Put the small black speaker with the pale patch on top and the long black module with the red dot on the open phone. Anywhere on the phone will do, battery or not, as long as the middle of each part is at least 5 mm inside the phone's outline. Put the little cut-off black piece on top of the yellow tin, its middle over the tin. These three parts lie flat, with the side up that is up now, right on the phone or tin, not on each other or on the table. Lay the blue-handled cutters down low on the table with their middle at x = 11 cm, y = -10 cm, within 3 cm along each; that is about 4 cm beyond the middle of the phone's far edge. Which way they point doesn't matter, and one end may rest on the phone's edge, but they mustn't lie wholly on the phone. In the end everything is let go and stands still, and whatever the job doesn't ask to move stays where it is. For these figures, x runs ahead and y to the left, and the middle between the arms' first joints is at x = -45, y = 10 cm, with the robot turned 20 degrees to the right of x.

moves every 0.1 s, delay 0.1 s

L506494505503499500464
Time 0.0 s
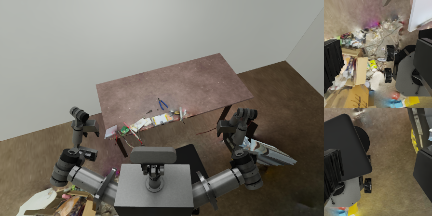C557 R606793380499600502600501497072e614776340 L382793382500600499600500502072e375776345

R500501497 L511489509506498501464
R500501497 L517484514508497501488
L520480517508496501500
L523477520509496501500e512488520
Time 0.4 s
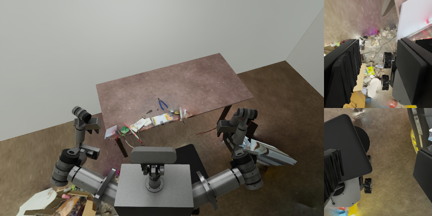C557 R606793380499600502600501497072e613776340 L388786388499599510600501507036e379773350

L525476521509497501500e511486520
L523476521509498501500
L523476520509497500500
L513487511505498500500
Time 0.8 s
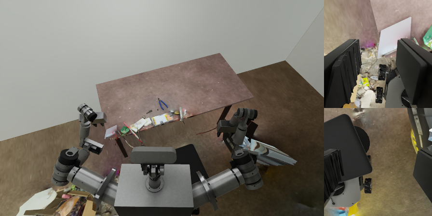C557 R606793380499600502600501498072e614776340 L398776397497597524599500512036e384769357

L503498502
L499502499
L499502498
L499501498
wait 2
L500502499
L500502499
hold
L502501501e501500500
L509503506499500500500e504499501
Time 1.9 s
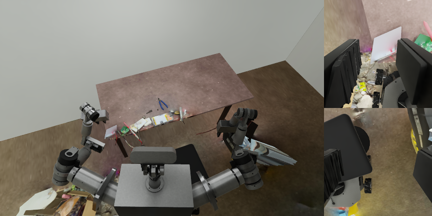C557 R606793380499600502600501498072e614776340 L400775398497597525599500512036e387767359

L520506512498501499500e509498503
L530510518498501498500e513497504
L537513523498501498500e516496505
L544516526497501499500e519495506
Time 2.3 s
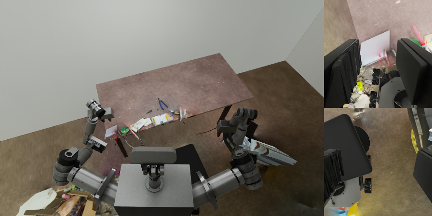C557 R606793380499600502600501498072e614776340 L415780407500598522599498511036e392766361

L549519527497501499500e522493506
L550522526e522493505
L552525525498500499500e524493505
L551528524e525491505
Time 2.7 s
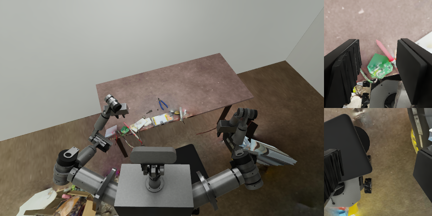C557 R606793380499600502600501498072e614776340 L434788417502598519599496511036e401763363

L548528522e524491504
L545529520500500502500e525490503
L539529518501500503500e524490502
L533527516502500502500e521491501
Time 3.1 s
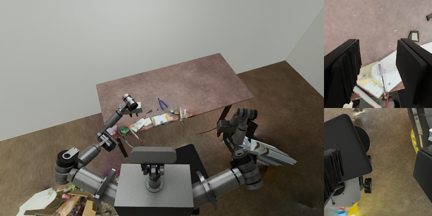C557 R606793380499600502600501498072e614776340 L455802427500598521599498511036e412759364

L526523513502499502500e518492500
L521521511502499502500e517492500
L516517509502499502500e514493500
L511512506e510495500
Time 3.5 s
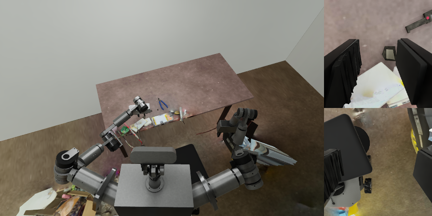C557 R606793380499600502600501498072e614776340 L463810432497597523599500513036e417756364

L506506503501500501500e506497500
L502503501e502500499
hold
hold
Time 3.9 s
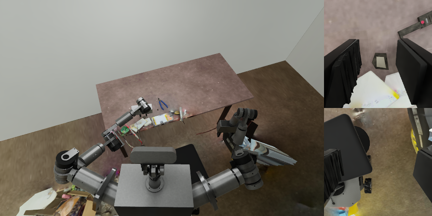C557 R606793380499600502600501498072e614776340 L465811433497597525599500513036e419755364

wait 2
L500501499
L501502499
L501502499
hold
L500502499
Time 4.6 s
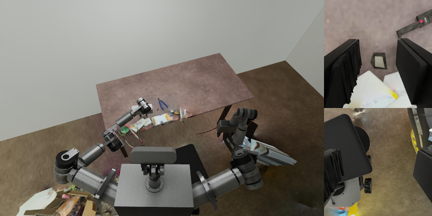C557 R606793380499600502600501498072e614776340 L465812433497597525599500513036e419755364

L500503498e494497504
L500502498e493496505
L498501500
L500502500
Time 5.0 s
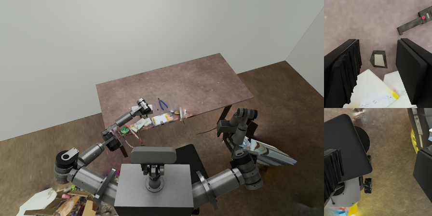C557 R606793380499600502600501498072e614776340 L466813432497597525599500513036e418754365

L500503500
L500502500
L500502500
L500503499
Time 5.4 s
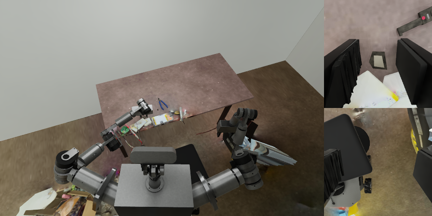C557 R606793380499600502600501498072e614776340 L466813432497597525599500513036e417754365

L500503499e495496504
L500503500e494495505
L498502501
L500500500
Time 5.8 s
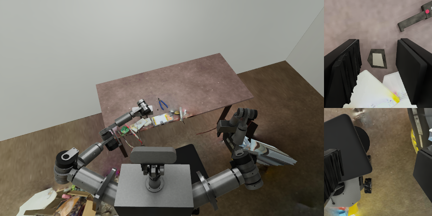C557 R606793380499600502600501498072e614776340 L466815432497597524599500512036e416754366

L500500500
hold
hold
L500500500500500500478
L500500500500500500478
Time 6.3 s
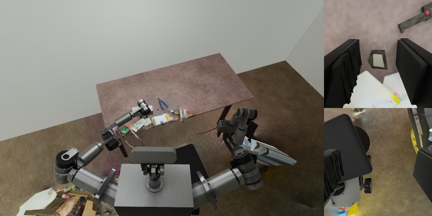C557 R606793380499600502600501498072e614776340 L466815432497597524599500513019e416754366

L500500500500500500495
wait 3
L500496500500500500506
L500492500
L504488499500505500500
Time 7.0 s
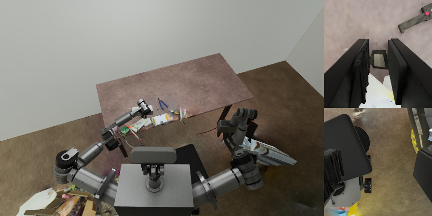C557 R606793380499600502600501498072e614776340 L466813432497597525599500511018e416753366

L509484498500509500500
L513484497500510500500
L515485496500511500500
L509492498500506500500e498494504
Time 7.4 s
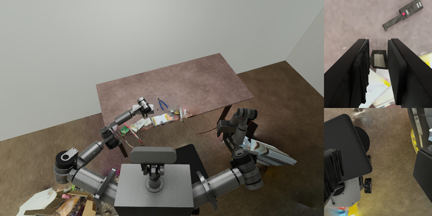C557 R606793380499600502600501498072e614776340 L470807431500597525600500499018e417751367

L503498500e497496503
hold
hold
hold
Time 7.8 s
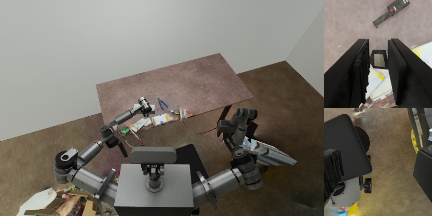C557 R606793380499600502600501498072e614776340 L472807430501597524600500495018e421749367

L522504494500507499500e512498497
L562510483500520499500e537490491
L568511479500522500500e544487488
L534504488500511501500e524492493
L506500497
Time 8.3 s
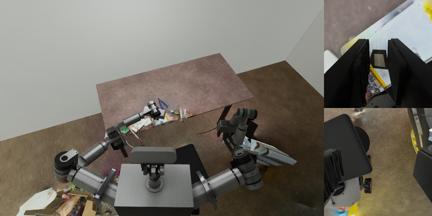C557 R606793380499600502600501498072e614776340 L492810424507597524597500474018e429747365

hold
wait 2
L500502501
L500505501
L500505500
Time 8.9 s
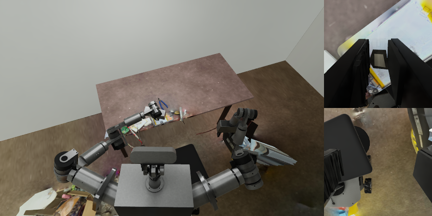C557 R606793380499600502600501498072e614776340 L491810424506597524597500474018e430746364

L500504500
L500502500501499500514
L500501499500499500513e495498503
Le496497504
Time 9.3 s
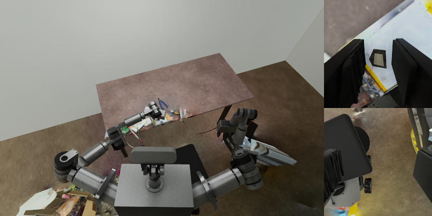C557 R606793380499600502600501498072e614776340 L492812423506597523597500474031e429746364

hold
hold
hold
L500493500
L500486500
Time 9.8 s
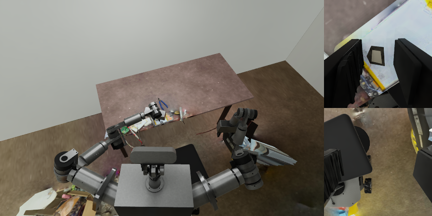C557 R606793380499600502600501498072e614776340 L492811424506597524597500474031e428746366

L501482505505506497500
L502480509510511494500
L499483514510511493500e466508509
L499484518510511494500e469503509
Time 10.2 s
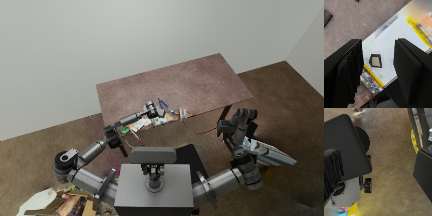C557 R606793380499600502600501498072e614776340 L493801429518592534592496461031e420748368

L497491512506507497500
L498499503
hold
hold
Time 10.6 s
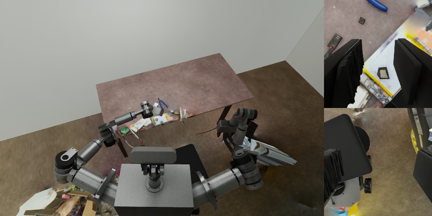C557 R606793380499600502600501498072e614776340 L492800431521591537590496457031e415749369

hold
L501501501e500501500
L504505505502504498500e496503499
L506510510504508495500e489508498
L505515515505510494500e484511497
L504517518507512493500e482512496
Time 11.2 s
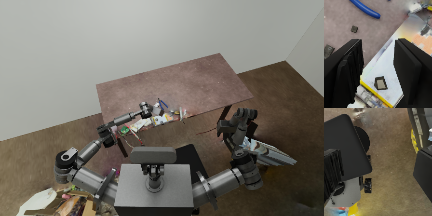C557 R606793380499600502600501498072e614776340 L496803436534585539583492444031e410752368

L503516520509513492500e479514495
L499515520511512493500e478513494
L496512520512511494500e478513494
L494510518512510495500e480511494
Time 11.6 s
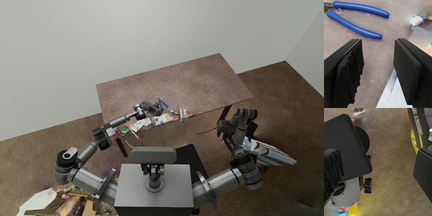C557 R606793380499600502600501498072e614776340 L497808443549575544571494430031e403756367

L493507514511508496500e483509494
L492506511508506497500e486507495
L494504506504503498500e492504497
L497502502e496502498
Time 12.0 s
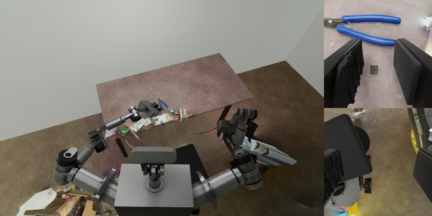C557 R606793380499600502600501498072e614776340 L495810448558566548564500423031e398759365

hold
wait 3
L499500500
L499501499
L498502499
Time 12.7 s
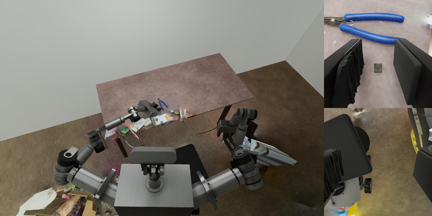C557 R606793380499600502600501498072e614776340 L495810448558566548564499423031e397760365

L498501499
L498501499
L498501500501499500500
L499502500
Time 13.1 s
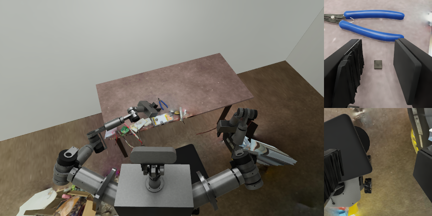C557 R606793380499600502600501498072e614776340 L494811448557566549564501423031e396760364

L500503499
L499502499
hold
L499502500
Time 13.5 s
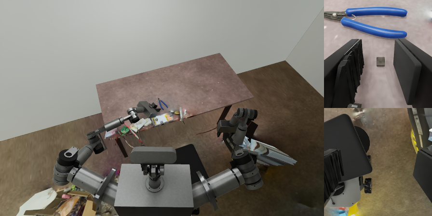C557 R606793380499600502600501498072e614776340 L493812448557566549564501424031e396761364

L500502500
L500502500
hold
L500502500
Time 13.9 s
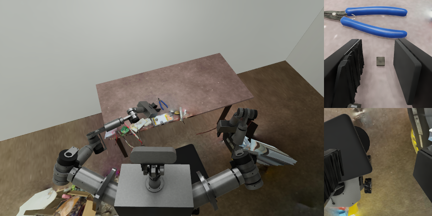C557 R606793380499600502600501498072e614776340 L493812448557566549565501424031e396761364

L500502500
L500503500
L500503500
L500502500
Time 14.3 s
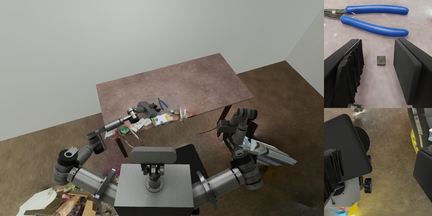C557 R606793380499600502600501498072e614776340 L493813448557566549565500424031e396761364

L500502500
L500500500
L500500500
hold
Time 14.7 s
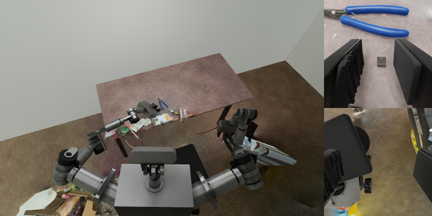C557 R606793380499600502600501498072e614776340 L493813448558565549565500424031e396761363

hold
L500500500500500500476
L500500500500500500476
hold
hold
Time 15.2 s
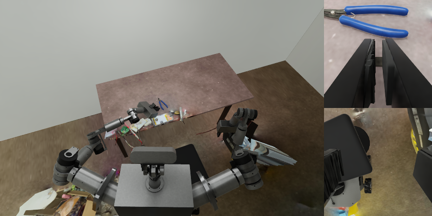C557 R606793380499600502600501498072e614776340 L494813448558565549565500424007e396761363

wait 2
L500496500500500500507
L500492500
L504488499
L508485498
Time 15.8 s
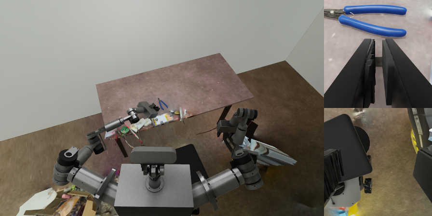C557 R606793380499600502600501498072e614776340 L494810447557566549565501424007e397760364

L513483498
L515485498
L511490498
L504497499
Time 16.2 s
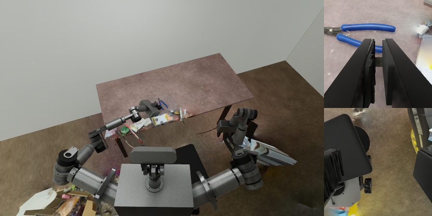C557 R606793380499600502600501498072e614776340 L499805447557566549565500424007e399759365

hold
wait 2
L508501500e507500500
L527504498499499499500e526497500
L550505493e546492498
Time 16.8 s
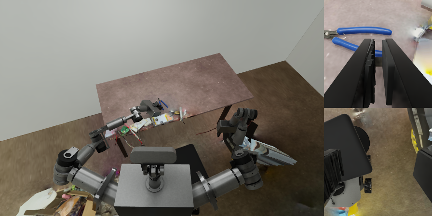C557 R606793380499600502600501498072e614776340 L503807447557566549565500424007e405758365

L564504488e559487495
L563501484e559484491
L553498484e551484489
L534497489501501501500e533488491
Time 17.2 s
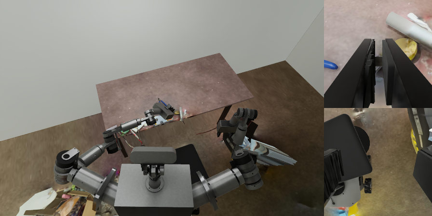C557 R606793380499600502600501498072e614776340 L530808440558566549565499424007e425754362

L514498495e515494496
L503499499
hold
hold
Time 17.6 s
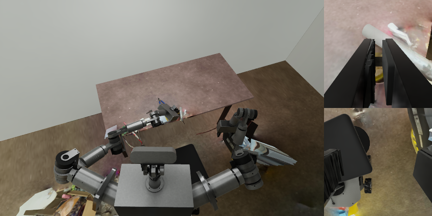C557 R606793380499600502600501498072e614776340 L532807439558566549565500424007e430752360

hold
L500502500
L499505501
L500505500
L500504500
L500502500499500500515e500495503
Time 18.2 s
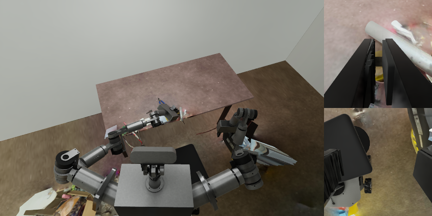C557 R606793380499600502600501498072e614776340 L531809440557566549565500424007e430752360

L500501500499500500515e499495504
L500499501501500501505
hold
hold
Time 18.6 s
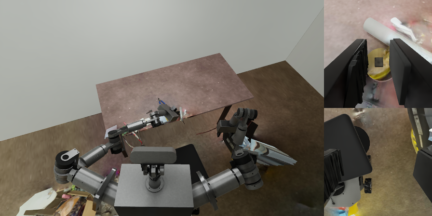C557 R606793380499600502600501498072e614776340 L531809440557566549565500424022e430751361

hold
L500493500
L500486500
L496483500495502505508
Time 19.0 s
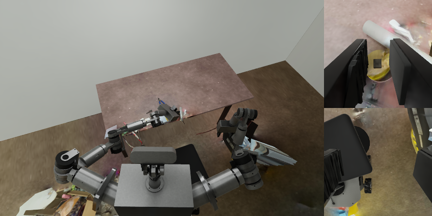C557 R606793380499600502600501498072e614776340 L531807439557566549565500424022e431748362

L492481500491504511508
L489476503491505512500
L485478502491505512500
L493486501495503506500
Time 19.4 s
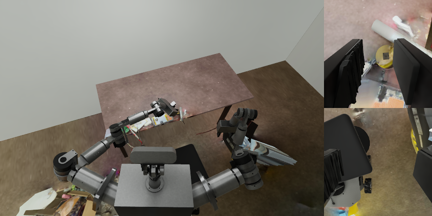C557 R606793380499600502600501498072e614776340 L525800440545582535560501420029e436738365

L501493501
hold
hold
hold
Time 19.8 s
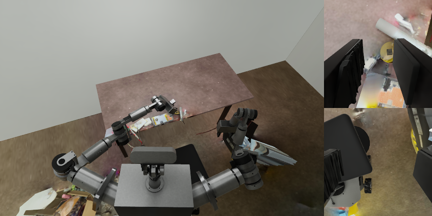C557 R606793380499600502600501498072e614776340 L525798440545583534560501420029e438733365

hold
L487505502499500502500e490505505
L454518508496501506500e471511514
L418529512492503510500e451517521
L397533511491503512500e440518521
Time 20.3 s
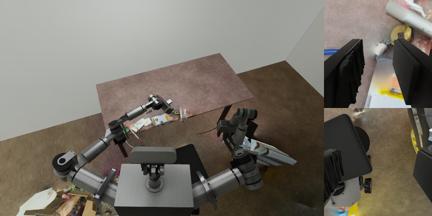C557 R606793380499600502600501498072e614776340 L507805443538588527557501418029e429736369

L404527505492503510500e441516515
L433518500494503507500e460510508
L472506501498501503500e484504503
L496501500
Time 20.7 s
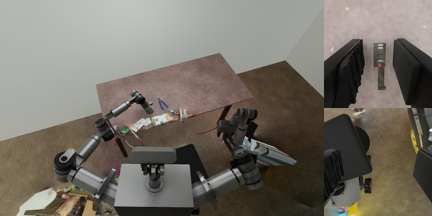C557 R606793380499600502600501498072e614776340 L478813444528594519554501416029e413740374

hold
hold
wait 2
L501501500
L502502499
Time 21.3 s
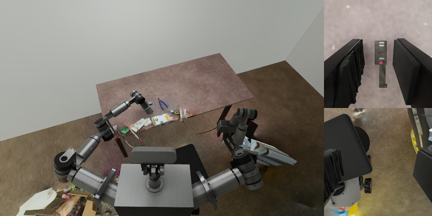C557 R606793380499600502600501498072e614776340 L479813444528594519553501415029e412741374

L502502499499500499500
L501502500
L500502500
L501502499
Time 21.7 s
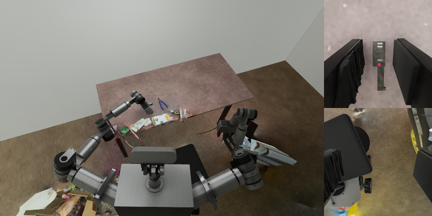C557 R606793380499600502600501498072e614776340 L479814444529594518554500416029e413741374

L500502500
L500502500
L500502500
L500502500
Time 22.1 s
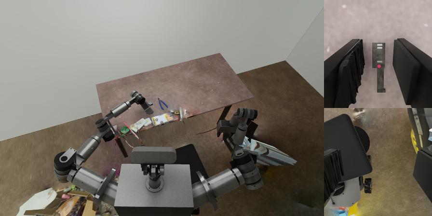C557 R606793380499600502600501498072e614776340 L479814444529594518554500416030e413741374

L500502500
L500503500
L500500500
L500500500
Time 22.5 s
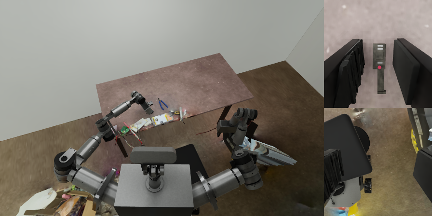C557 R606793380499600502600501498072e614776340 L479814444529594518554500416029e413741374

L499501500
L499499499
L499499498
L499500499
L500500500500500500479
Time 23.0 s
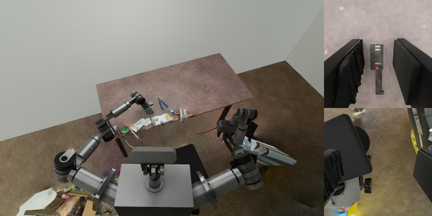C557 R606793380499600502600501498072e614776340 L480814444530594518553500415030e413741374

L500500500500500500479
hold
hold
hold
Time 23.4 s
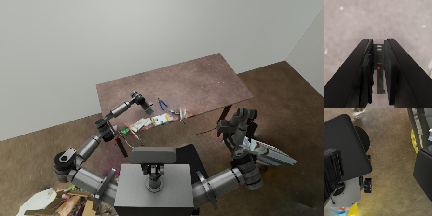C557 R606793380499600502600501498072e614776340 L480814444530594518553500415010e413741374

hold
L500496500
L500492500
L504487498500504500500
L508484496500509500500
L511483495500507500500
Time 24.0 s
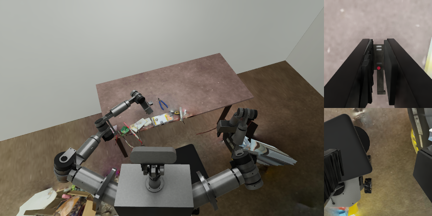C557 R606793380499600502600501498072e614776340 L480810443530594516548500412011e413740374

L513485493
L509492495
L503497499
hold
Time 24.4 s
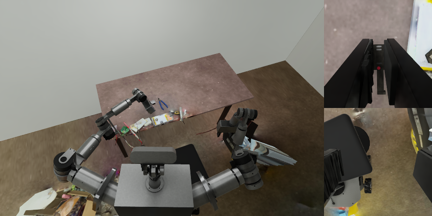C557 R606793380499600502600501498072e614776340 L484806440531594515545499411011e416738374

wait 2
L515503492500501500500e508501497
L548507474500504500500e531501489
L571510458501506500500e547501482
L556507464501505500500e537500484
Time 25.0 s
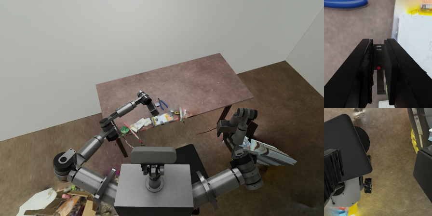C557 R606793380499600502600501498072e614776340 L504809429532594514540500409011e424738371

L524503482e518499492
L505500497
hold
hold
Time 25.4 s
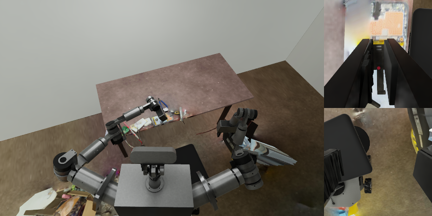C557 R606793380499600502600501498072e614776340 L507809427531594514540501408011e430738369

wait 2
L500503499
L500505499500500501500
L500505499
L500504500
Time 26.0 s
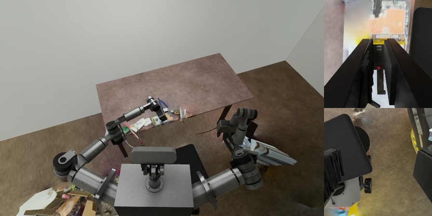C557 R606793380499600502600501498072e614776340 L507811426531594514540500408011e430738368

L500502500500500500515
L500501500500500500515
L500500500500500500505
hold
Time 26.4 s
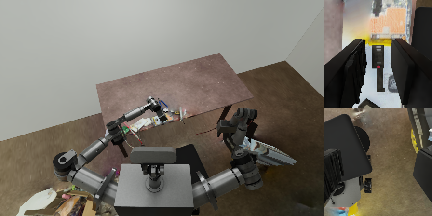C557 R606793380499600502600501498072e614776340 L507811426531594514540500408025e430738368

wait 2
L499490499
L499479499
L487471494
L477467487
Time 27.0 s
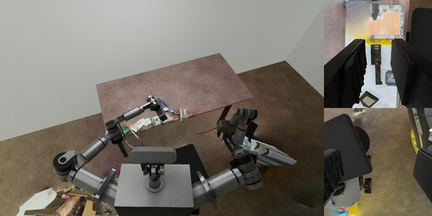C557 R606793380499600502600501498072e614776340 L504801423531594514539501408025e422738371

L468471485e452502515
L466471482e453501513
L462473481
L464472481
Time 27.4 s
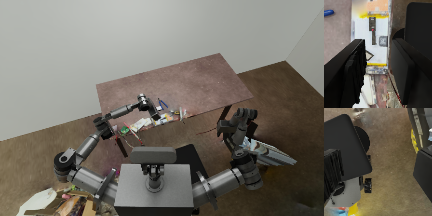C557 R606793380499600502600501498072e614776340 L491790417531594514539501408025e407739376

L466473482
L469475483
L476481487
L483486491
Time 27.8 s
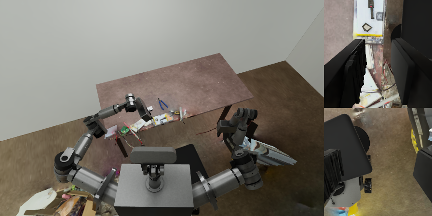C557 R606793380499600502600501498072e614776340 L478780410531594514539501408025e395739377

L492494497
L498498500
hold
hold
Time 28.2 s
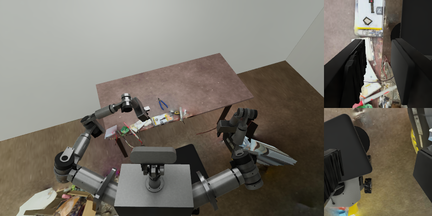C557 R606793380499600502600501498072e613775341 L476778409531594514539501408025e392739377

R494494508505497501500
R489487516510493503500
R484479523513491504500
R481475528514490504500
R478473531514490503500e498490516
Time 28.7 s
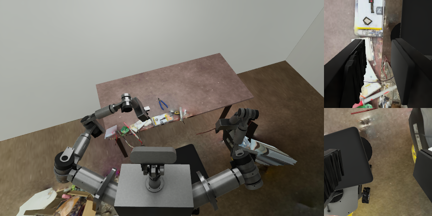C557 R599783391493597521599505513072e611773345 L476778409531594514539501408025e392739377

R476470533515490504500e499488517
R478470532515490504500
R478471531514490504500
R487484518508494502500
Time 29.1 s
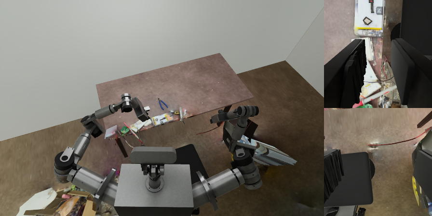C557 R591772403484591538596505527072e610770349 L476778409531594514539501408025e392739377

R497497503
hold
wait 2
R498500503e499500501
R493502510501500501500e495500501
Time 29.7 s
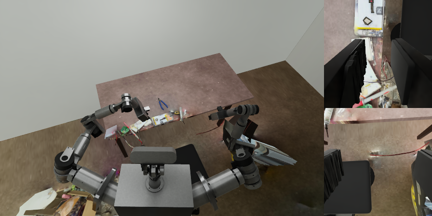C557 R590771406483590540596505528072e608769351 L476778409531594514539501408025e392739377

R486504519501500503500e491501501
R479506526501499504500e487501502
R472508533502499505500e483501502
R465512539503499505500e479501502
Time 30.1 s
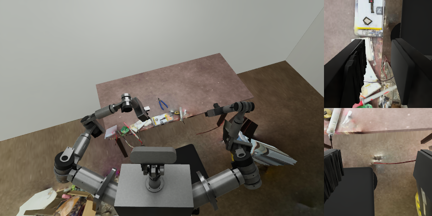C557 R580774419478587543595510529072e602770352 L476778409531594514539501408025e392739377

R461516540502499504500e477501502
R454519542503498504500e474500502
R449522542504498504500e472499501
R445525539503498502500e471498501
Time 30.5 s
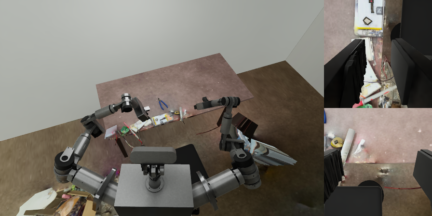C557 R564781436472584547594513531072e593770352 L476778409531594514539501408025e392739377

R442527536504497501500e471497501
R439528531505496501500e471497499
R439529525505496499500e472496499
R440528519506495498500e473495498
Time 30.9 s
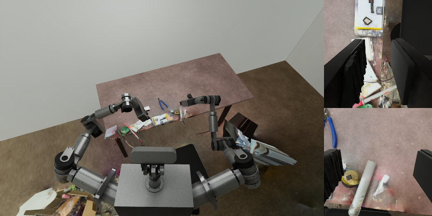C557 R536795452470579553592510537072e580768352 L476778409531594514539501408025e392739377

R442526514506495498500e474495497
R446524509505495498500e477495497
R451519505506495498500e480495497
R458517501506495499500e483497496
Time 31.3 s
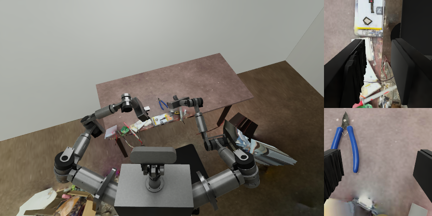C557 R516803456469576558590504544072e572767352 L476778409531594514539501408025e392739377

R466514499504496499500e486497497
R476510498503497498500e489496499
R485504499502498499500e494498499
R495502499e498499500
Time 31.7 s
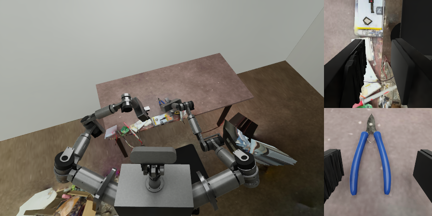C557 R506808456467573560588500548072e567766351 L476778409531594514539501408025e392739377

hold
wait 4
R499501499
R499502499
R499502499
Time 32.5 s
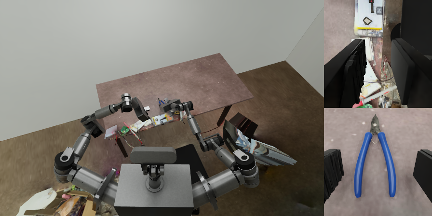C557 R505808456467573560588500548072e566766350 L476778409531594514539501408025e392739377

R499502499
R499502499
R499502499
R499502499
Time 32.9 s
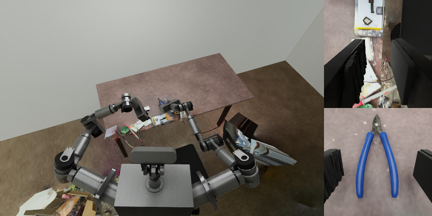C557 R505808456467573560588500548072e566766350 L476778409531594514539501408025e392739377

R500502499
R500502499
R500502500
R500502500
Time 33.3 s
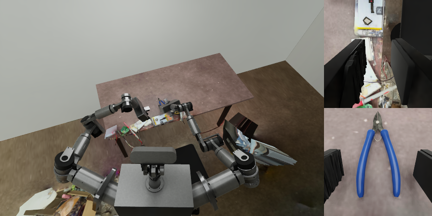C557 R504809456467573560588500548072e566766350 L476778409531594514539501408025e392739377

R499502500
R500502500
R500502499
R500502500
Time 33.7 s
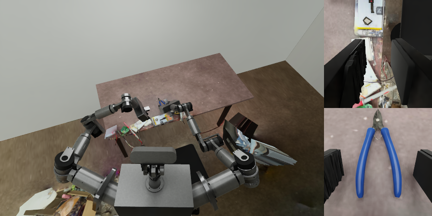C557 R504810456467573560588500548072e566766350 L476778409531594514539501408025e392739377

R500503500
R500503500
R500502500
R500502500
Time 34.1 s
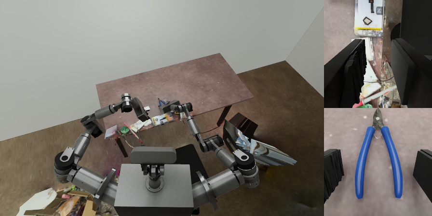C557 R504811456467573560588500548072e566766350 L476778409531594514539501408025e392739377

R500502500
R500503500
R500503500
R500503500
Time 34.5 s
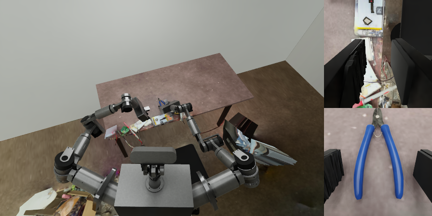C557 R504812456467573560588500548072e566766350 L476778409531594514539501408025e392739377

R500501500
R501501500
R500502500
R500502500
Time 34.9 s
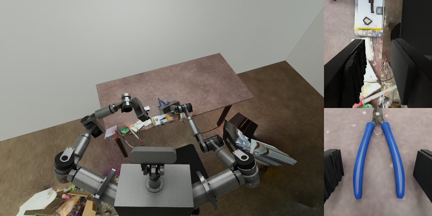C557 R504813456467573560588500548072e566766350 L476778409531594514539501408025e392739377

R500503499
R500503500
R500502500
R500500500
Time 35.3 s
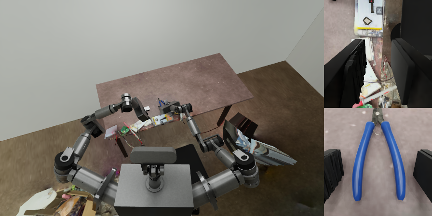C557 R504813456467573560588500548072e566766350 L476778409531594514539501408025e392739377

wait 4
R500499500
R500499500500500500460
R500499500500500500460
R500499500500500500480
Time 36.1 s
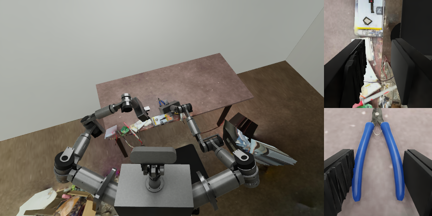C557 R504813456467573560588500548039e566766350 L476778409531594514539501408025e392739377

R500500500500500500489
R500500500500500500489
R500500500500500500489
R500497500
R500494500
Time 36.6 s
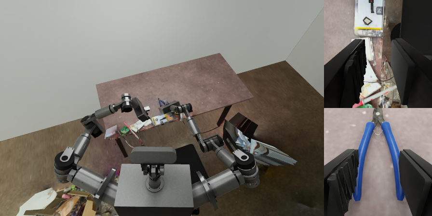C557 R504813456467573560588500548039e566766349 L476778409531594514539501408025e392739377

R498489497500501500490
R497484493500502500490
R494483489
R493485486
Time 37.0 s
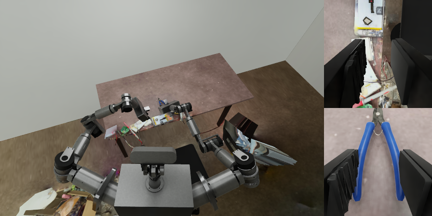C557 R503807453468573560588500547039e565767348 L476778409531594514539501408025e392739377

R496493492
R499498498
hold
hold
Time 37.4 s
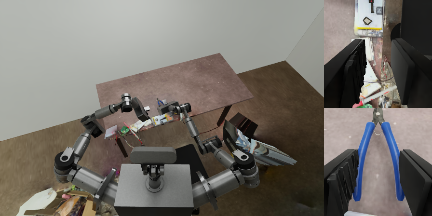C557 R502806451468573560588500547039e564768346 L476778409531594514539501408025e392739377

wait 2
R495504490e498505492
R487510472e495513478
R485511467500501500490e494514475
R492506482e497507487
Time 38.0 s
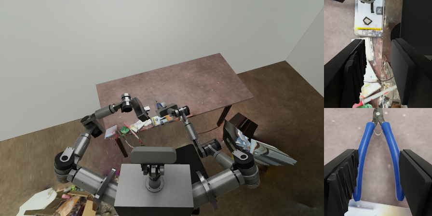C557 R498809442469573560589500546039e563771342 L476778409531594514539501408025e392739377

R498503496
hold
hold
hold
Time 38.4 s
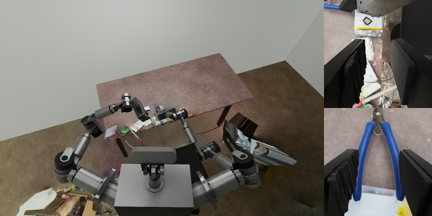C557 R497809440469573560589500546039e562772339 L476778409531594514539501408025e392739377

hold
R500501500
R500504500
R500505500
R500504500
R501502500500500500523e507501504
R500501500500500500523e507501505
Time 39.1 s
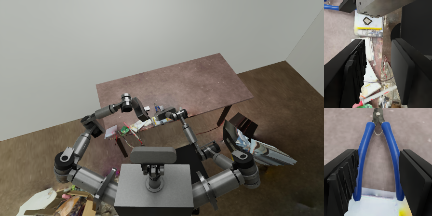C557 R497810441468573561589500546052e563772340 L476778409531594514539501408025e392739377

R501500501500500500509
hold
hold
hold
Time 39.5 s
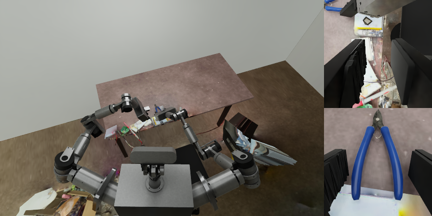C557 R497811441468573561589500546062e564772341 L476778409531594514539501408025e392739377

R500490499
R501481499
R507470495
R514463490
R519463487
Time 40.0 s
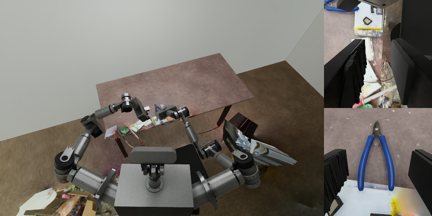C557 R501797437468573560589501546062e566772342 L476778409531594514539501408025e392739377

R522466485e515504504
R518474488e515502506
R513481493
R506491496
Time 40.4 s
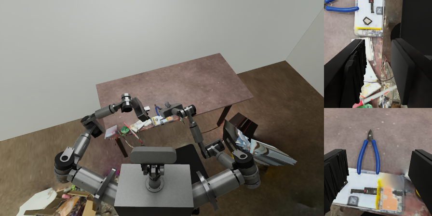C557 R507787433468573560589500546062e569773343 L476778409531594514539501408025e392739377

R501497500
R500500500
hold
hold
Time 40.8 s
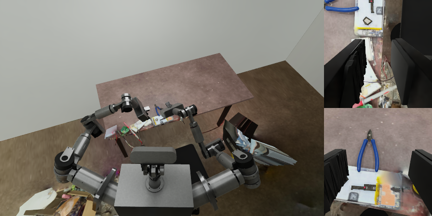C557 R507787433468573561589500546062e569773343 L476778409531594514539501408025e392739377

hold
hold
hold
hold
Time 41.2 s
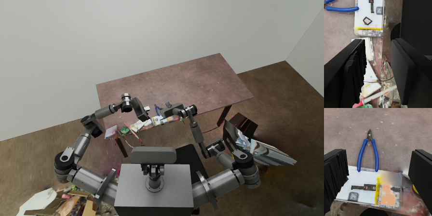C557 R507787433468573561589500546062e569773343 L476778409531594514539501408025e392739377

hold
hold
hold
hold
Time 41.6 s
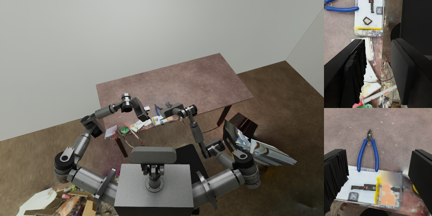C557 R507787433468573561589500546062e569773343 L476778409531594514539501408025e392739377

hold
hold
hold
hold
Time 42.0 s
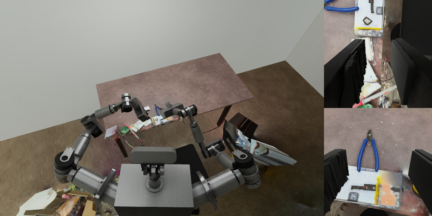C557 R507787433468573561589500546062e569773343 L476778409531594514539501408025e392739377

done
